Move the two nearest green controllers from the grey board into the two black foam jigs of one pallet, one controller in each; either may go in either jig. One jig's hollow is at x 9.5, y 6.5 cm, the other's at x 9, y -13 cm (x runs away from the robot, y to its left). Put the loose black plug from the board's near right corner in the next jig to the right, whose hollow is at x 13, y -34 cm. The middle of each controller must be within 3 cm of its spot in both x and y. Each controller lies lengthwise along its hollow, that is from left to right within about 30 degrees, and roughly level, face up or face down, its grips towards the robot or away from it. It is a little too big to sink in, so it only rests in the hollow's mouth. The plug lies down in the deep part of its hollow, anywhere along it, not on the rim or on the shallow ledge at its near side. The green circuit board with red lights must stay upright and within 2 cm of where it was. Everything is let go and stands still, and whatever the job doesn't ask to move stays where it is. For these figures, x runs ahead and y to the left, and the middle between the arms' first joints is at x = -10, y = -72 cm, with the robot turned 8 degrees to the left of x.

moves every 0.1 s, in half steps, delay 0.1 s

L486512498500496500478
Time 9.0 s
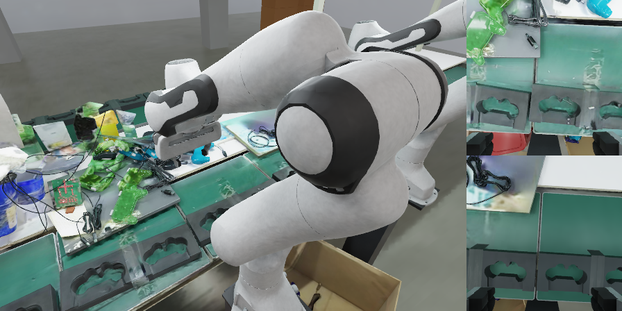C537 R627621526501600501579499561078e697535435 L469622404500600499580501560079e537535313

L470522494503492499480
L438546488504482500495
L410572481505474498509
L382600476506466496500
L364618472506460496500
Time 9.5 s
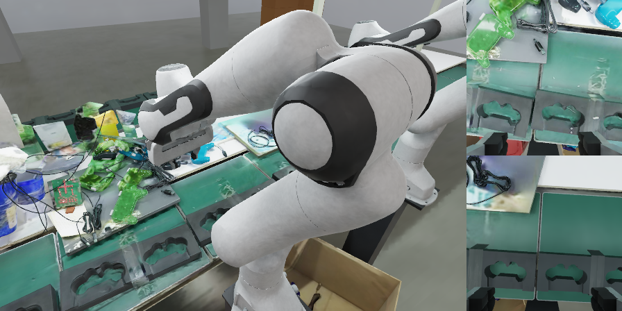C537 R627621526501600501579499561078e697535435 L461626403499600503575499567056e534533317

L355626473504460495500
L351630473504458495500
L348628478504458495500
L347624482506460496500
L355616483505464498500
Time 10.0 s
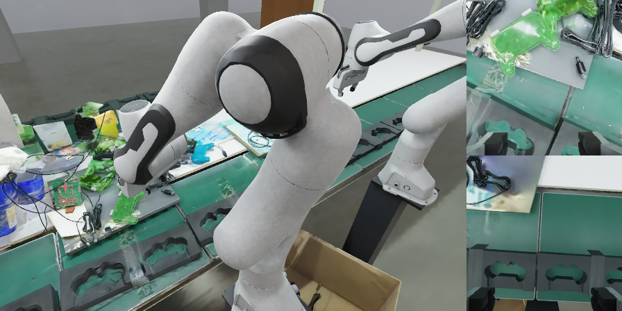C537 R627621526501600501579499561078e697535435 L437645397498599510554493584056e516529335

L363610485504466500500
L388590487503474499500
L411572490502480501500
L443546495500488500500
L466526498500494500500
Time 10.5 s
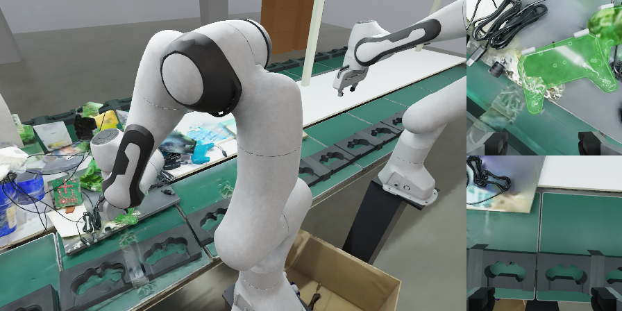C537 R627621526501600501579499561078e697535435 L416662394496599513537490592056e496533352

L482512501
L489506500
L494506498
L494508498
L494508498
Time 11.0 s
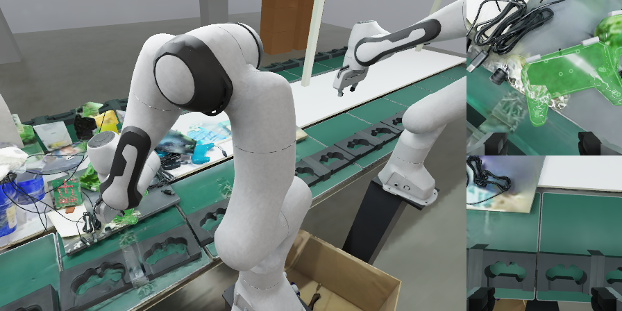C537 R627621526501600501579499561078e697535435 L414663395496599513535490593056e493534355

L496508498
L496506498
L497504501
hold
hold
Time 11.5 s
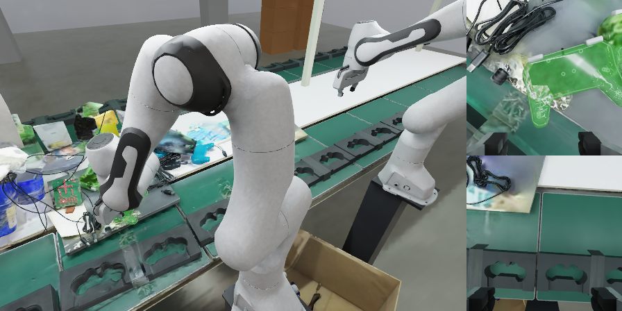C537 R627621526501600501579499561078e697535435 L413664394496599513535489593056e492534356

hold
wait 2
L501516503
L499532502
L499560502500502500500
L497584501
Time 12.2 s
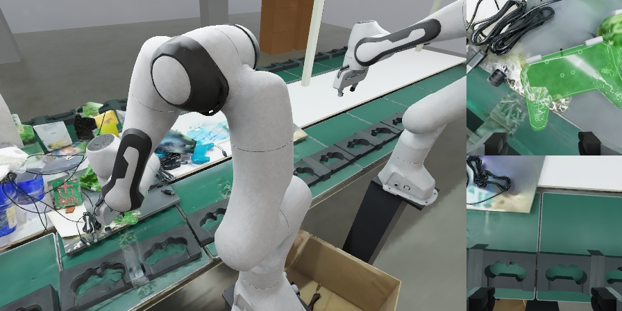C537 R627621526501600501579499561078e697535435 L413666395496599514535489593056e490535357

L496588500
L493584501
L492566503
L492550503
L492528503
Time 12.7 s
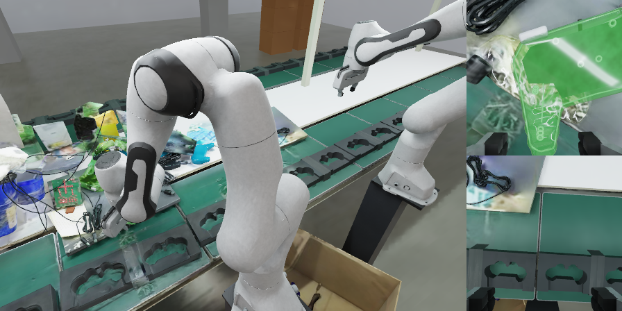C537 R627621526501600501579499561078e697535435 L414680395496599513536489593056e482541364

L492510503
L495498502
L495494502
L497494501
L497494501
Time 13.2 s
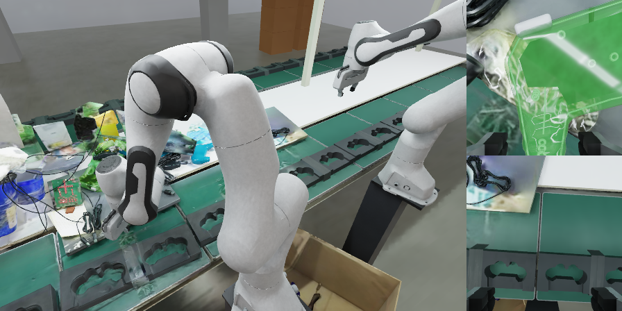C537 R627621526501600501579499561078e697535435 L413683395496599513536489593056e479544366

L499494502
L500494500
L502496501
L502496501
L503496499
L503496499
L501496498
L503496499
L503496499
L502496501
L502496501502500501460
L502496501502500501460
L503496499500500500460
L501498498500500500472
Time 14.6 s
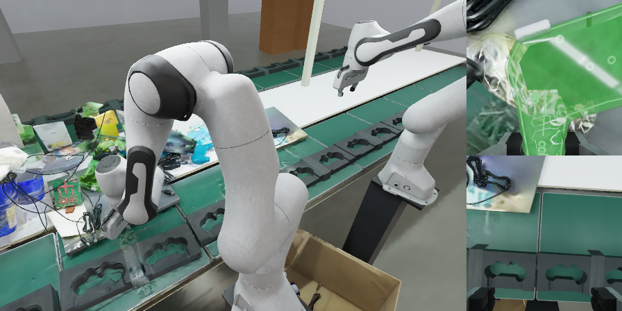C537 R627621526501600501579499561078e697535435 L413683395496599513536489593029e479544365

L501498498500500500472
L501498498500500500472
L501478498
L501458498
L499420487498506499490
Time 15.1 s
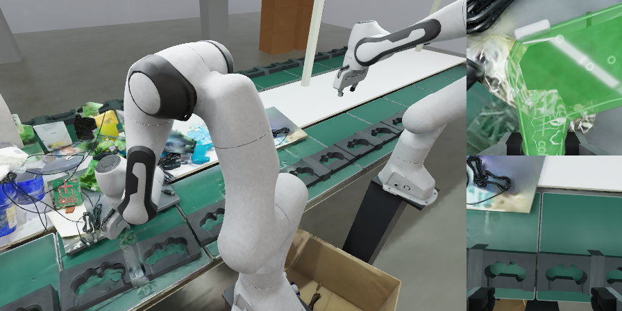C537 R627621526501600501579499561078e697535435 L412682395495599514536489593029e480543364

L499388476496510498490
L488398427493532497490
L476420383488550497490
L468456342484568497490
L457486321480576500490
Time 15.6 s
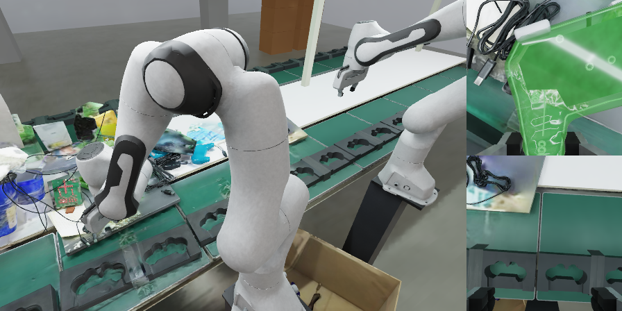C537 R627621526501600501579499561078e697535435 L408667385497599512552491585029e487536356

L451502316480580502490
L447508319480582502490
L445510324479584504490
L439512328479584504490
L441542353481572505490
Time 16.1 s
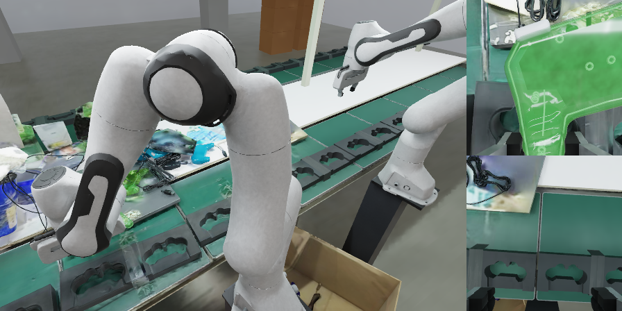C537 R627621526501600501579499561078e697535435 L400665351497600504588501548029e486535347

L442572377482560506490
L454596424486540503490
L465610465489522500490
L472602494492510499490
L473588506494506498490
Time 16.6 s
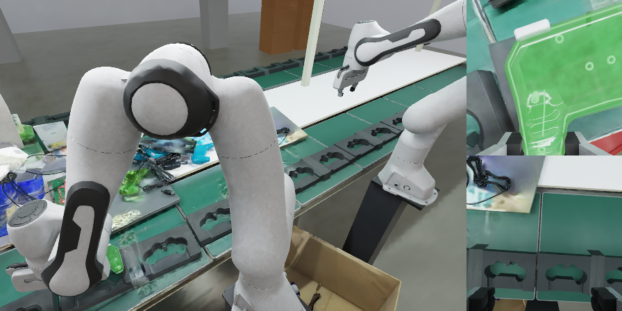C537 R627621526501600501579499561078e697535435 L396673331494600498598506520029e477539344

L474560504
L475536498
L476520494
L479514493
L483514495
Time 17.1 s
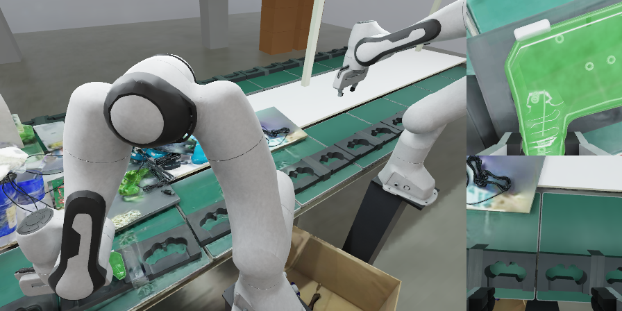C537 R627621526501600501579499561078e697535435 L394681332495600497598505518029e470544346

L484516497
L486516498
L489516500
L494512499
L496506498
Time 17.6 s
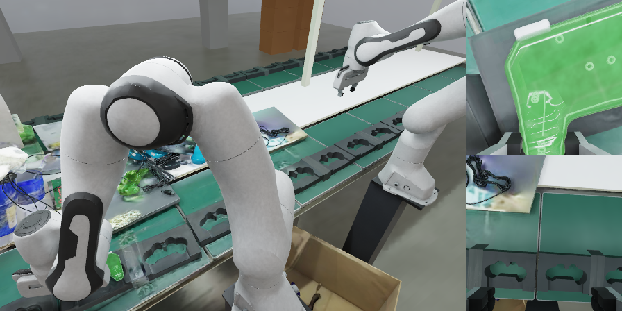C537 R627621526501600501579499561078e697535435 L393682332495600497598506517029e469545346

hold
hold
L500502500499498502530
L500502500499498502530
L500502500499498502529
L502502501500498500509
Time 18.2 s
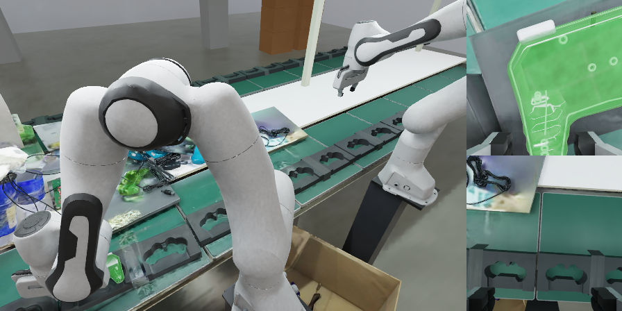C537 R627621526501600501579499561078e697535435 L392683332494600496598506517054e468546346

hold
L504496502
L504496502
L504476502
L506456502
L509418510
L515382515501498498500
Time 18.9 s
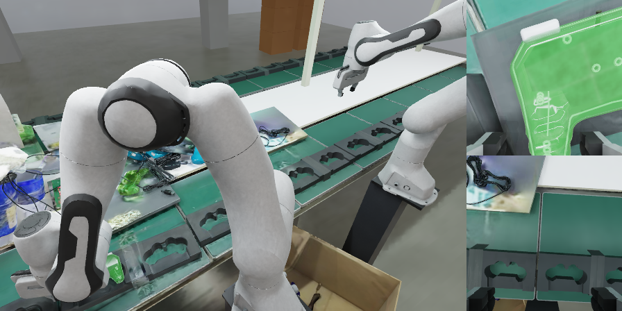C537 R627621526501600501579499561078e697535435 L391682332494600496598507518059e469545346

L528372558500486496500
L538378599498474495500
L550412641496460494500
L557448666495454491500
L557476672493450491500
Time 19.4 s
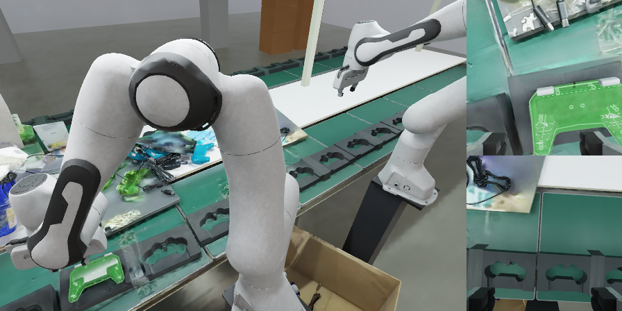C537 R627621526501600501579499561078e697535435 L391664347495600496594506534059e481538348

L553488666491450490500
L544490660491448490500
L534488658491448490500
L527488660491446490500
L523494660491446490500
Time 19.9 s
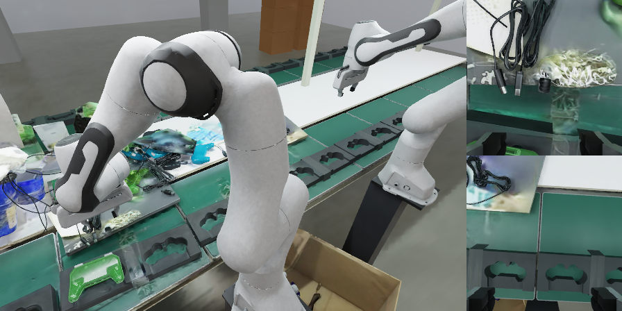C537 R627621526501600501579499561078e697535435 L400662382502600494577502564059e486537356

L520498665493446491500
L520502667494446489500
L515504657494448489500
L514504645494452489500
L507504612495462491500
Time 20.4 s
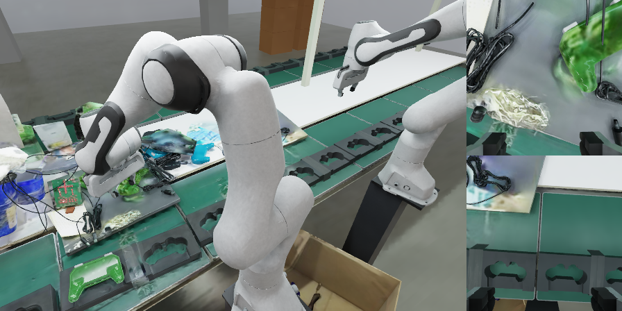C537 R627621526501600501579499561078e697535435 L406660414509600495551500586059e485541367

L503502584494470493500
L501500544496480494500
L499498517495488496500
L500496500495494496500
L501494494497496497500
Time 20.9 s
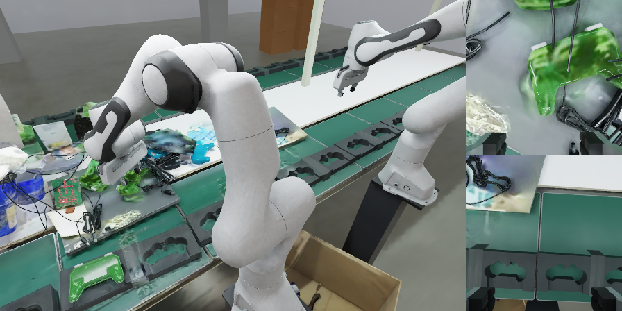C537 R627621526501600501579499561078e697535435 L406662428512599496537499593059e483545374

L502494494
L501494494
L501494494
L500494496
L501496498
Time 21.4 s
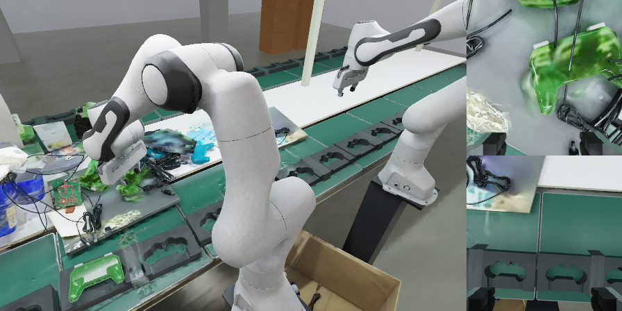C537 R627621526501600501579499561078e697535435 L406661428513599496536499593059e483545374

hold
hold
hold
hold
hold
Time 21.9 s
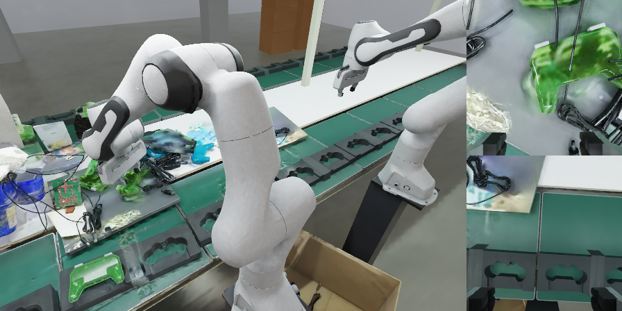C537 R627621526501600501579499561078e697535435 L406661428513599495536500593059e483545374

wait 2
L499516502
L498534506
L496564509498502499500
L494590515
L491598516
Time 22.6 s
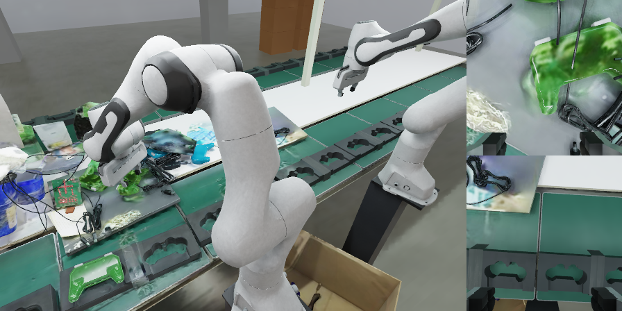C537 R627621526501600501579499561078e697535435 L407664427514599494535500594059e482547375

L488596517
L488580517
L487562514
L488538512506504502500
L488520512506504502500
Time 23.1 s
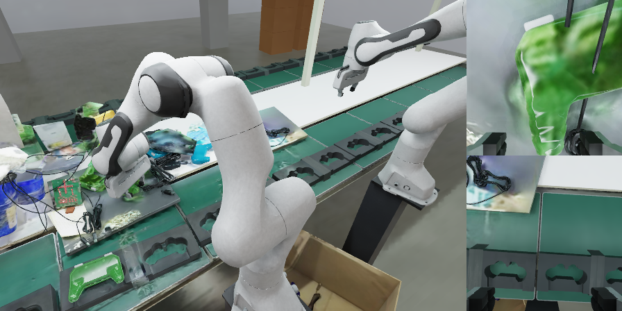C537 R627621526501600501579499561078e697535435 L407678428514599492535502594059e477553381

L489510510506504502500
L491506511506504502500
L492506509506504502500
L492508508506504502500
L493508506504504502500
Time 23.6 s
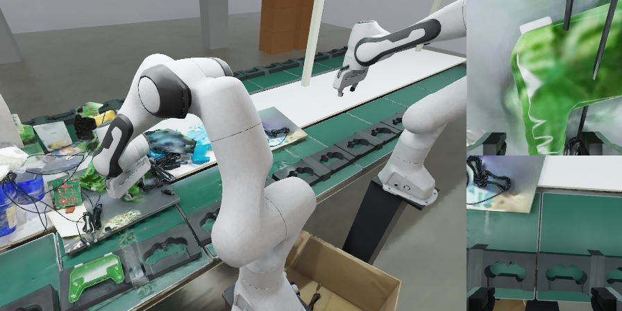C537 R627621526501600501579499561078e697535435 L406679429513599493535502594059e477554382

L495508502
L496506500
L496504500
hold
hold
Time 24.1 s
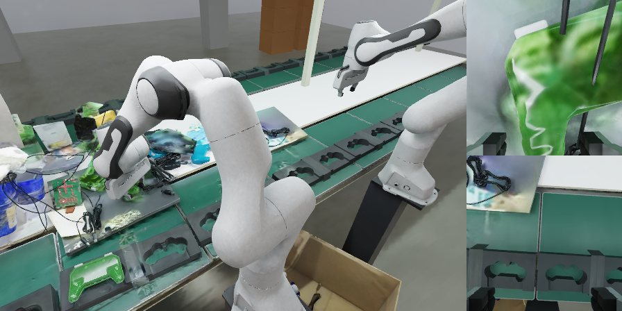C537 R627621526501600501579499561078e697535435 L406681429513599494536501593059e476555382

hold
hold
hold
hold
L503498499500500500460
L503498499500500500460
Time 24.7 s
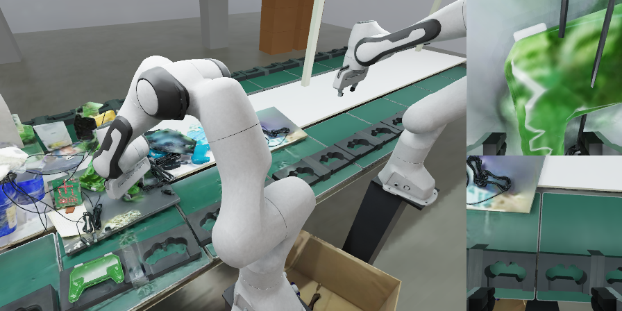C537 R627621526501600501579499561078e697535435 L405681430513599494537501593051e476555382

L503498499500500500460
L503498499500500500471
L503498499500500500471
L503498499500500500471
L503480499
L503460499
L510424482500506500490
L518388464499514502490
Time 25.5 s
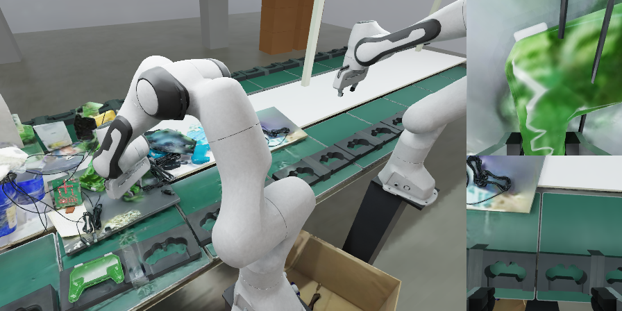C537 R627621526501600501579499561078e697535435 L405680430513599494537501593029e476554381

L538394412500534504490
L560414360499550508490
L583446322501562509490
L594470305502566512490
L600480303503570512490
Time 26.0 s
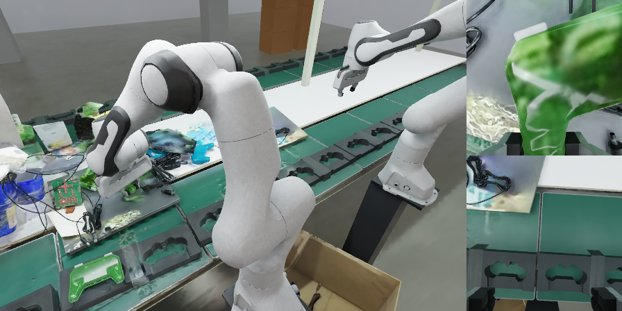C537 R627621526501600501579499561078e697535435 L410669415508599493558501581029e483543370

L600482308505570513490
L598480313508570512490
L595478319509570510490
L595478323510572511490
L594478327511572509490
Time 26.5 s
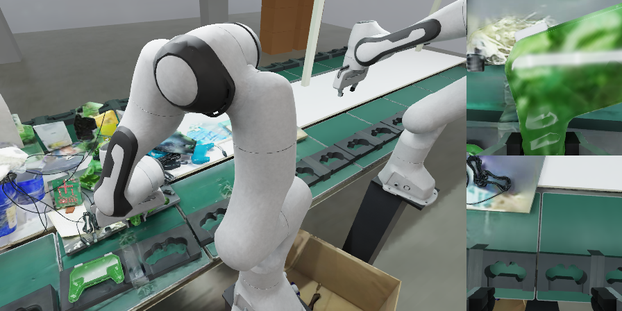C537 R627621526501600501579499561078e697535435 L423670380500600493587504548029e493533352

L583506357511560509490
L572534387512550507490
L551556437508532506490
L533570473505518504490
L515568496499510502490
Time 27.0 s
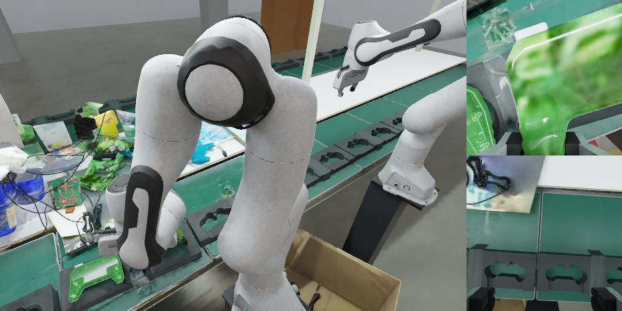C537 R627621526501600501579499561078e697535435 L435674355494600502598505519029e499531342

L505566509496508500490e415534570
L499552506494506499490
L491534501
L486518496
L486506496
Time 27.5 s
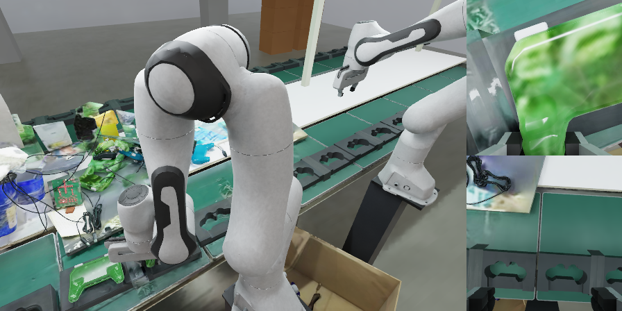C537 R627621526501600501579499561078e697535435 L438683355494600501599506515029e489534351

L492500499
L494500499
hold
hold
hold
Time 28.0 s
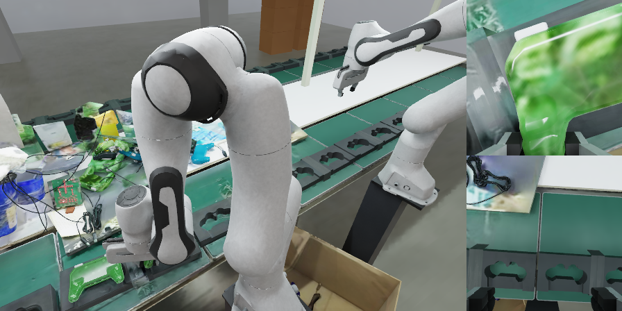C537 R627621526501600501579499561078e697535435 L437683355494600501599506515029e488535351

hold
hold
L501502498498498499530
L501502498498498499530
L500502500500500500529
L501502503500500500509
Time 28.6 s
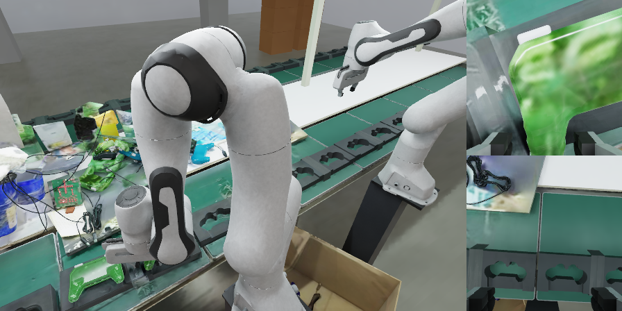C537 R627621526501600501579499561078e697535435 L436683355493600501599506515054e488535351

hold
hold
hold
L503484499
L503464499
L507428505
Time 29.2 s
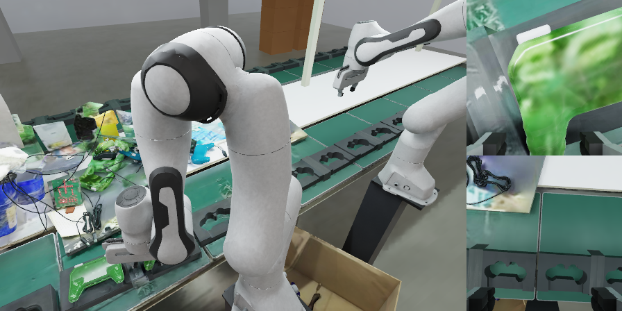C537 R627621526501600501579499561078e697535435 L436683354493600500599507515059e489535350

L515394515503496497500
L527380559506478496500e652454348
L534370593509460495500e656460356
L534390634508442497483e618470407
L529418667507430499483e571484465
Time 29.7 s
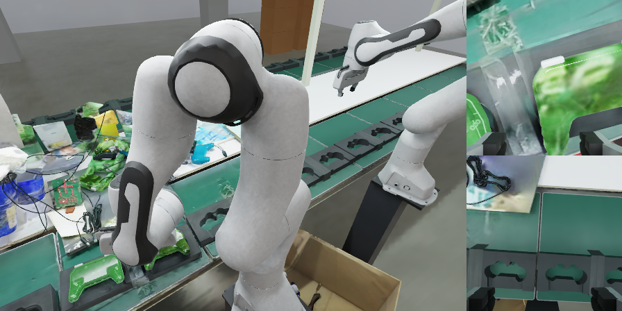C537 R627621526501600501579499561078e697535435 L434673360495600498597506524052e497531344

L522454681503426497500
L517486679501426494508
L509506671499426491500
L501518666498424490500
L493522663497424492500
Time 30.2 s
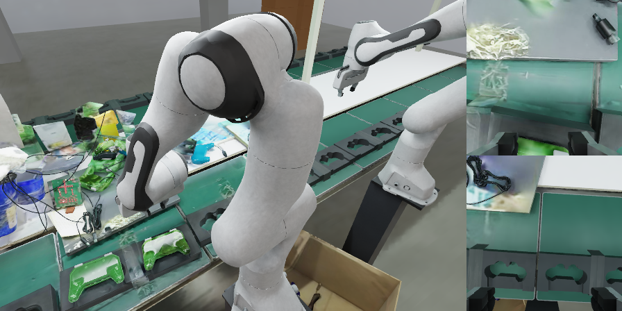C537 R627621526501600501579499561078e697535435 L437664393495600502575502566040e504530346

L491522664497424492500
L491518653497430492500
L492514640497436492500
L491510607496448494500
L491504581498458495500
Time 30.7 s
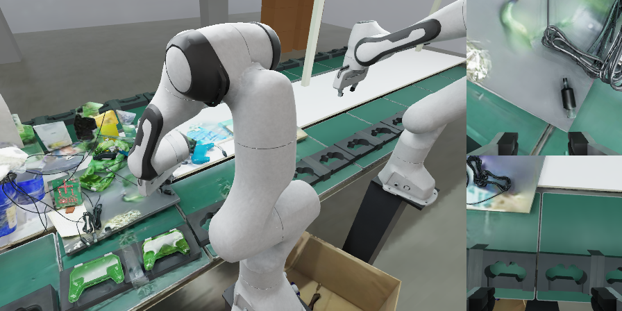C537 R627621526501600501579499561078e697535435 L437667423498600501540500592040e498535364

L494500545498472495500
L496494520497484497500
L500490504497492497500
L503488497499494497500
L503488497
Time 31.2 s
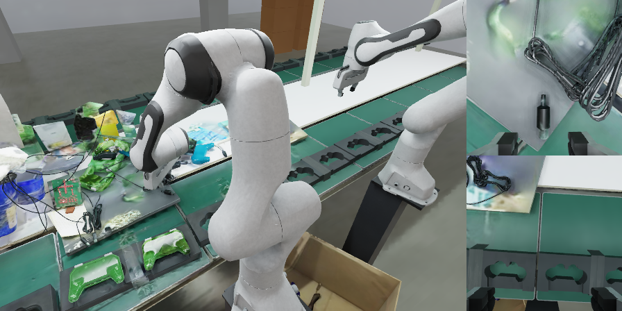C537 R627621526501600501579499561078e697535435 L435669431499600501528500596040e495538371

L504488495
L503488497
L503488497
L503488497
L503490497
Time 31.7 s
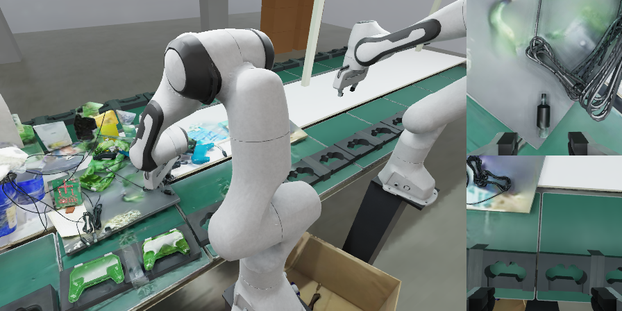C537 R627621526501600501579499561078e697535435 L436669431500600500526500597040e496538371

L503490497
L503492497
L504496495
L504500495
L504502495
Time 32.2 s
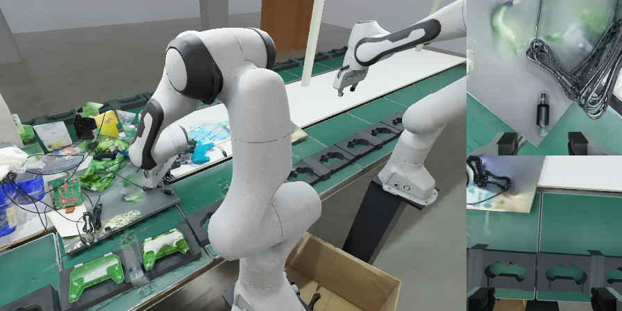C537 R627621526501600501579499561078e697535435 L435667432500600500525500597040e496538370

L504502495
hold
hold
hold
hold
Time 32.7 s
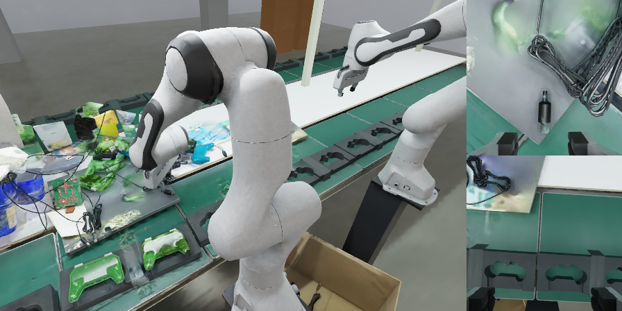C537 R627621526501600501579499561078e697535435 L436667431500600500525500597040e496538370

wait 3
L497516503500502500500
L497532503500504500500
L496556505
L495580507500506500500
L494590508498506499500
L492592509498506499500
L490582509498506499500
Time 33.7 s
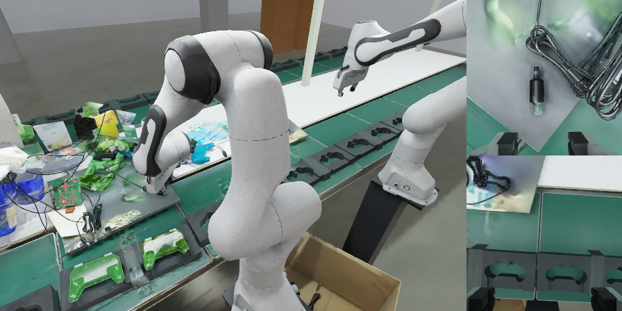C537 R627621526501600501579499561078e697535435 L437674430500600501526500597040e495540373

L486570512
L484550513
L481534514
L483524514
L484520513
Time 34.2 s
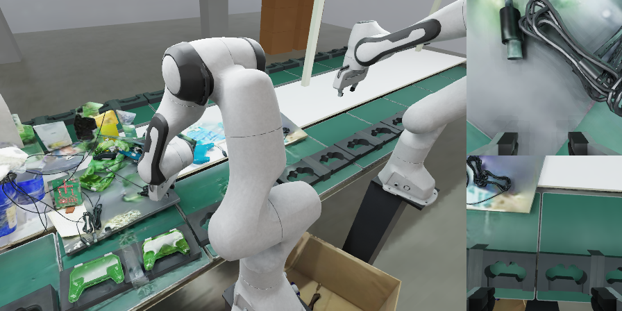C537 R627621526501600501579499561078e697535435 L438681430500600499527501596040e492544378

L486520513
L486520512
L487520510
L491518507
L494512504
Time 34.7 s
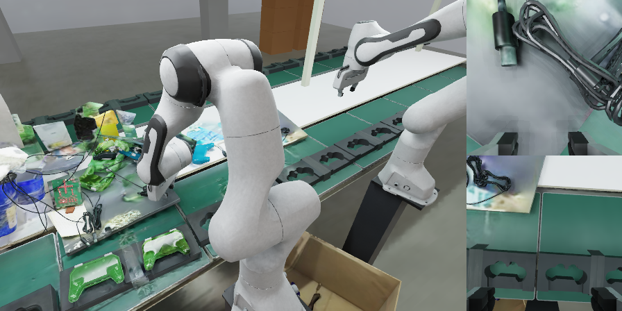C537 R627621526501600501579499561078e697535435 L436683431500600500528500596040e491545379

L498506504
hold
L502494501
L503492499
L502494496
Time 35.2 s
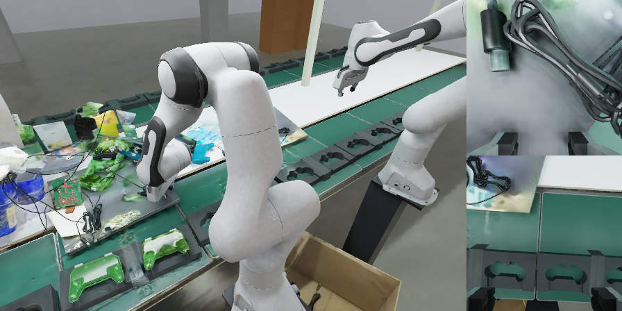C537 R627621526501600501579499561078e697535435 L435685432500600500528500596040e489546381

L503494497
L503494497
L503494497
L503494497
L503494497
L503472497500500500492
L503452497500500500492
L480436491500496500495
L458426482498492499507
L429444472496486498500
L409466469496484498500
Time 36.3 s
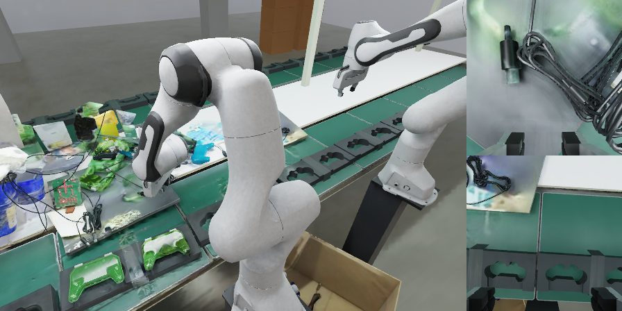C537 R627621526501600501579499561078e697535435 L432677432500600502526498597029e490544377

L419504476494486498500
L437534484494490498500
L463554495494496498500
L481566503494498498500
L490568509
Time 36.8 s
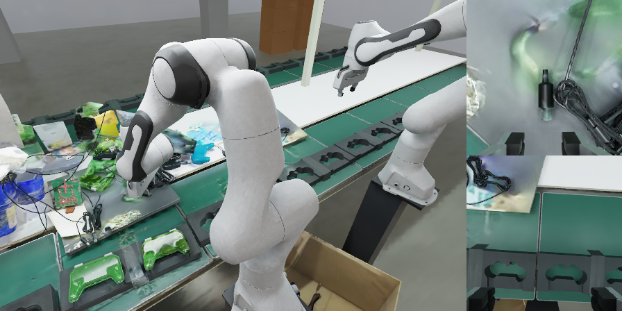C537 R627621526501600501579499561078e697535435 L421675427500600502518498598029e488544375

L489564510
L489550510
L487536510
L486524507
L486516507
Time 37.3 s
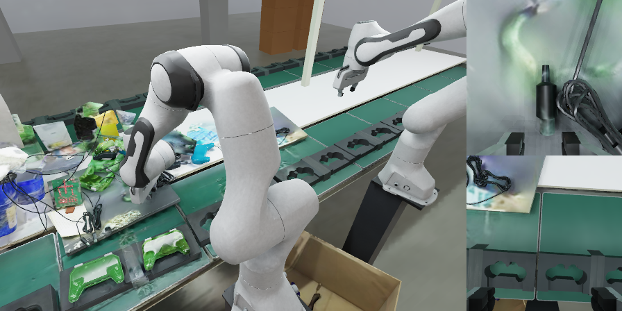C537 R627621526501600501579499561078e697535435 L421682427500600500518500598029e485548380

L489514506
L491516505
L494514504
L497510503
L499504502
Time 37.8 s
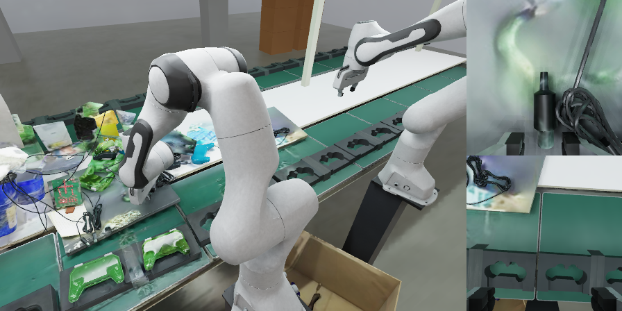C537 R627621526501600501579499561078e697535435 L419683428500600500518500598029e484549381

hold
L500496500
L501494498
L501496498
L503496499
L503496499
L503496497
L503496497
L503496497
L503496497500500500470
L503496497500500500470
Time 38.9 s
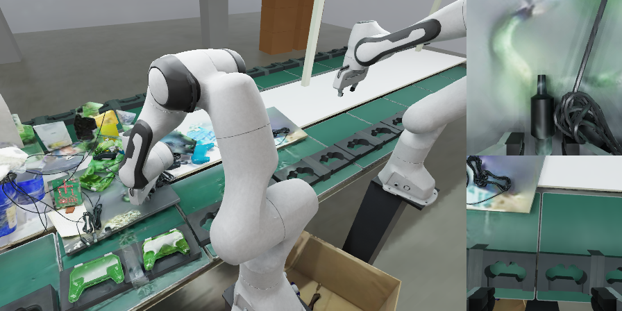C537 R627621526501600501579499561078e697535435 L419684428500600500518500598023e483550381

L503496497500500500483
L503496497500500500483
L503496497500500500483
L504476495
L507456494
L527426483498496499490
L549402473496490500490
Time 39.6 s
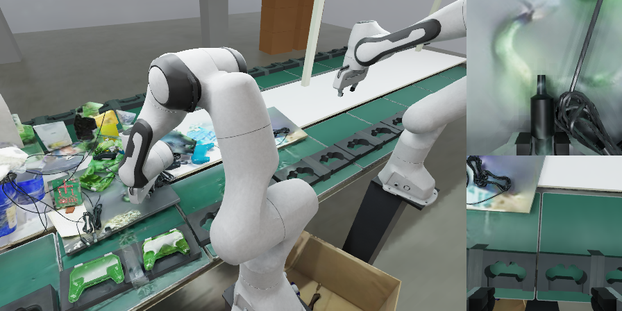C537 R627621526501600501579499561078e697535435 L419682429500600501518499598017e485548380

L600416456490476498490
L644440442487464499490
L678468435483456499490
L691486430483452499490
L689492429485452500490
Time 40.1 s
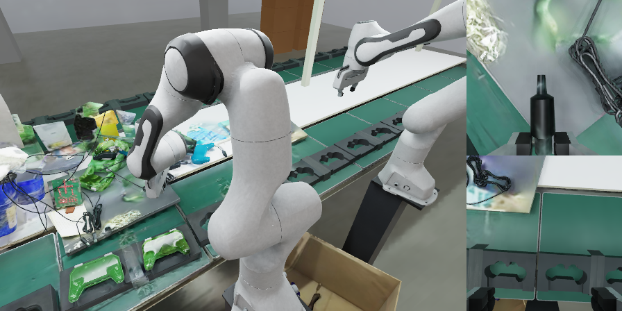C537 R627621526501600501579499561078e697535435 L438671422501600496500504600017e497537369

L682490430487452501490
L675488432488450502490
L673486433488450502490
L666498438489452500490
L660508440489454500490
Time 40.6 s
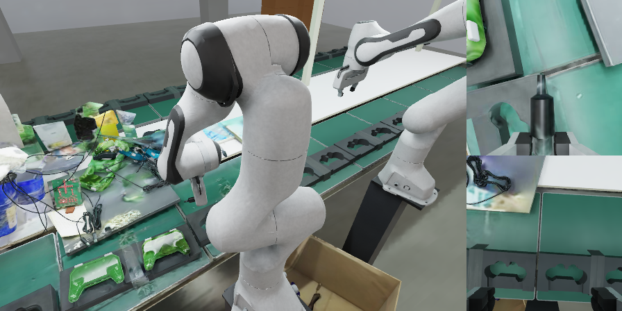C537 R627621526501600501579499561078e697535435 L473672410506599488469513594017e507531355

L617540456491466501490
L575568473496476500490
L534576491497486501490
L509578499495492502490
L495572507492498503490
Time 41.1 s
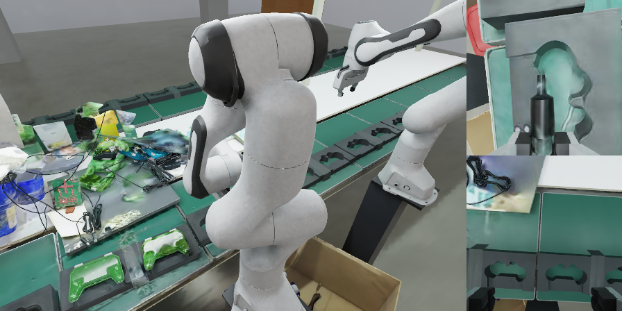C537 R627621526501600501579499561078e697535435 L492678402510599488453515587017e511530353

L493566510494500504490
L493548517494502504490
L492534518
L492522518
L492516518
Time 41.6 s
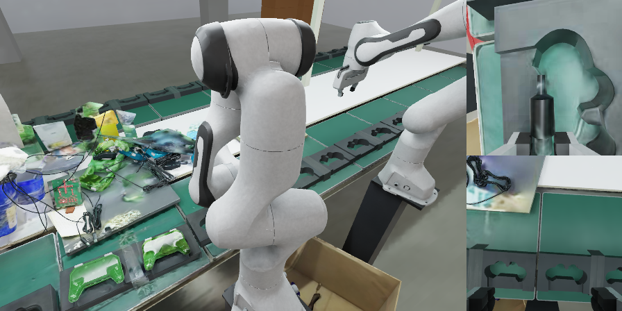C537 R627621526501600501579499561078e697535435 L492685401509599486452517586017e510533365

L495514517
L496514515
L496514514
L499512508
L500510504
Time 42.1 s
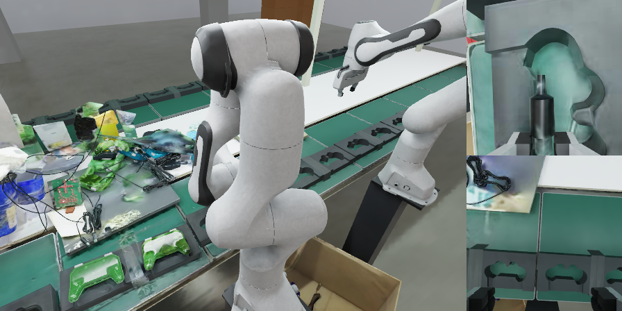C537 R627621526501600501579499561078e697535435 L491686403508599485452517586017e509534367

L501506503
hold
hold
L501494498
L501494498
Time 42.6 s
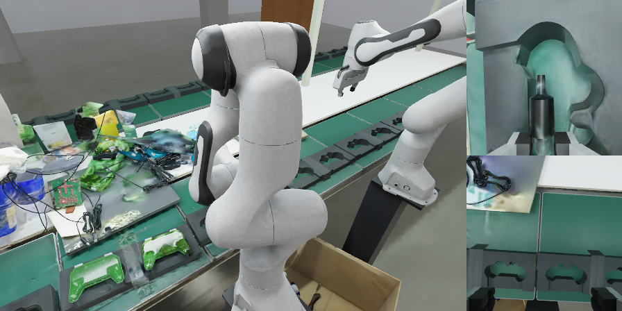C537 R627621526501600501579499561078e697535435 L491688403508598484453518586017e509535370

L501494498
L501494498
L501494498
L501494498
L501494498
L502494496
L502492494
L502492494501498498514
L502492494501498498509
L502494494501498498509
L502494494
L502494494
L502496496
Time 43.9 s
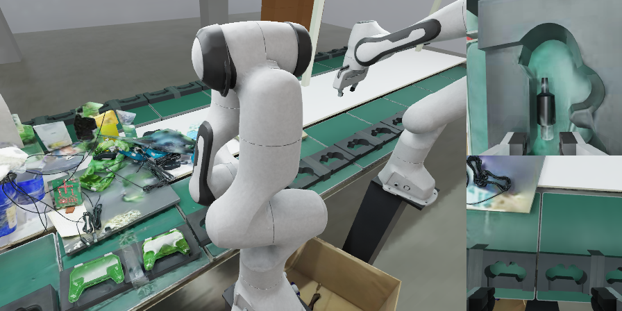C537 R627621526501600501579499561078e697535435 L491688403508598485452517586025e509535369

L500480500
L498466504
L493438510
L489412515
L479392534499500502540
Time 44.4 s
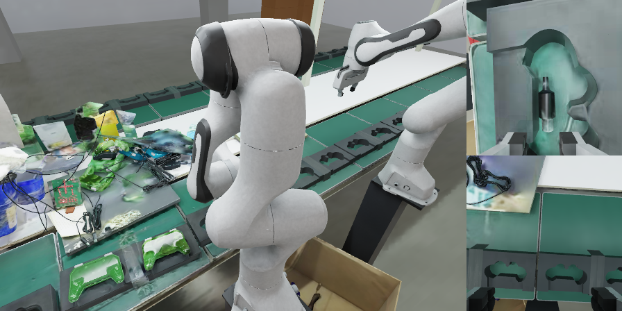C537 R627621526501600501579499561078e697535435 L491683404509598485452518586025e510533363

L471380553501500503540
L462386564501500503540
L453400569498500504518
L452426556496500505507
L452450545493500506500
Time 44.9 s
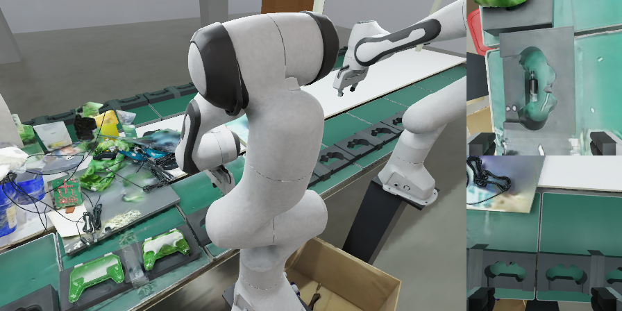C537 R627621526501600501579499561078e697535435 L488663414511599488452516586076e512529344

L463476525493500506500
L471494512493500506500
L475502502493500506500
L477506499493500506500
L478506499493502506500
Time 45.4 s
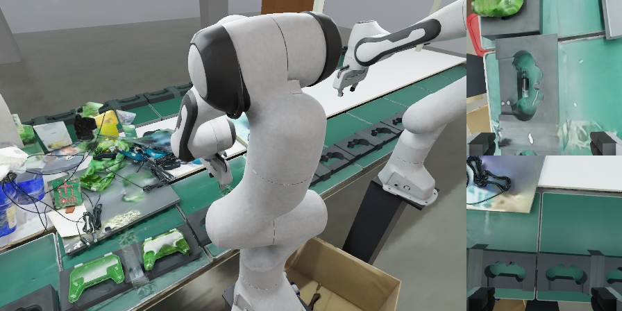C537 R627621526501600501579499561078e697535435 L486657418511599488452516586076e512528342

L478506499493502506500
L480506500493500506500
L486506503494500504500
L491508505
L496508505
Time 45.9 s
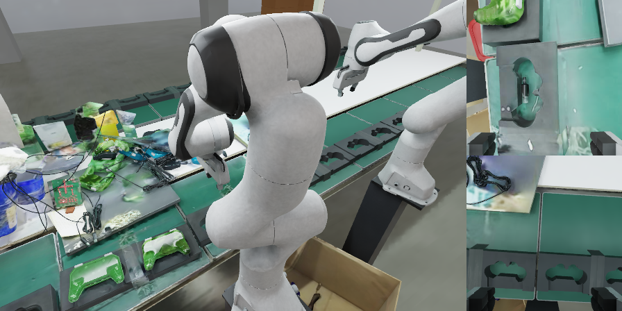C537 R627621526501600501579499561078e697535435 L483657417509599486452516586076e512528342

L498508504
L501506503
hold
hold
L504496502
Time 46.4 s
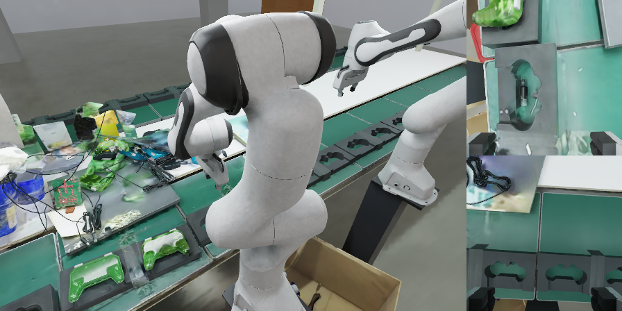C537 R627621526501600501579499561078e697535435 L482659418508598484452518586076e511529345

L504496502
L504496500
L504496500
L504496500
L504496500
L504496500
L503498499
L503498499
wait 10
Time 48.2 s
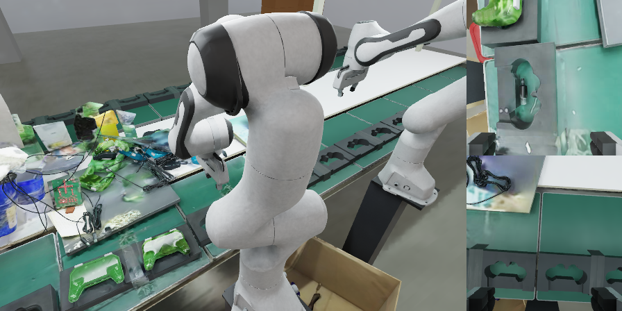C537 R627621526501600501579499561078e697535435 L483658418508598485453517586076e511529344

hold
hold
hold
hold
hold
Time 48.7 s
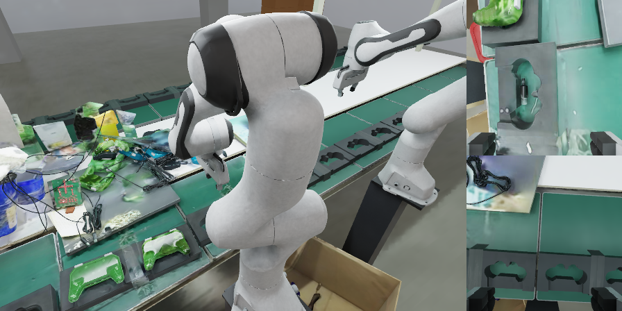C537 R627621526501600501579499561078e697535435 L483658418508598484453518586076e511529344

done
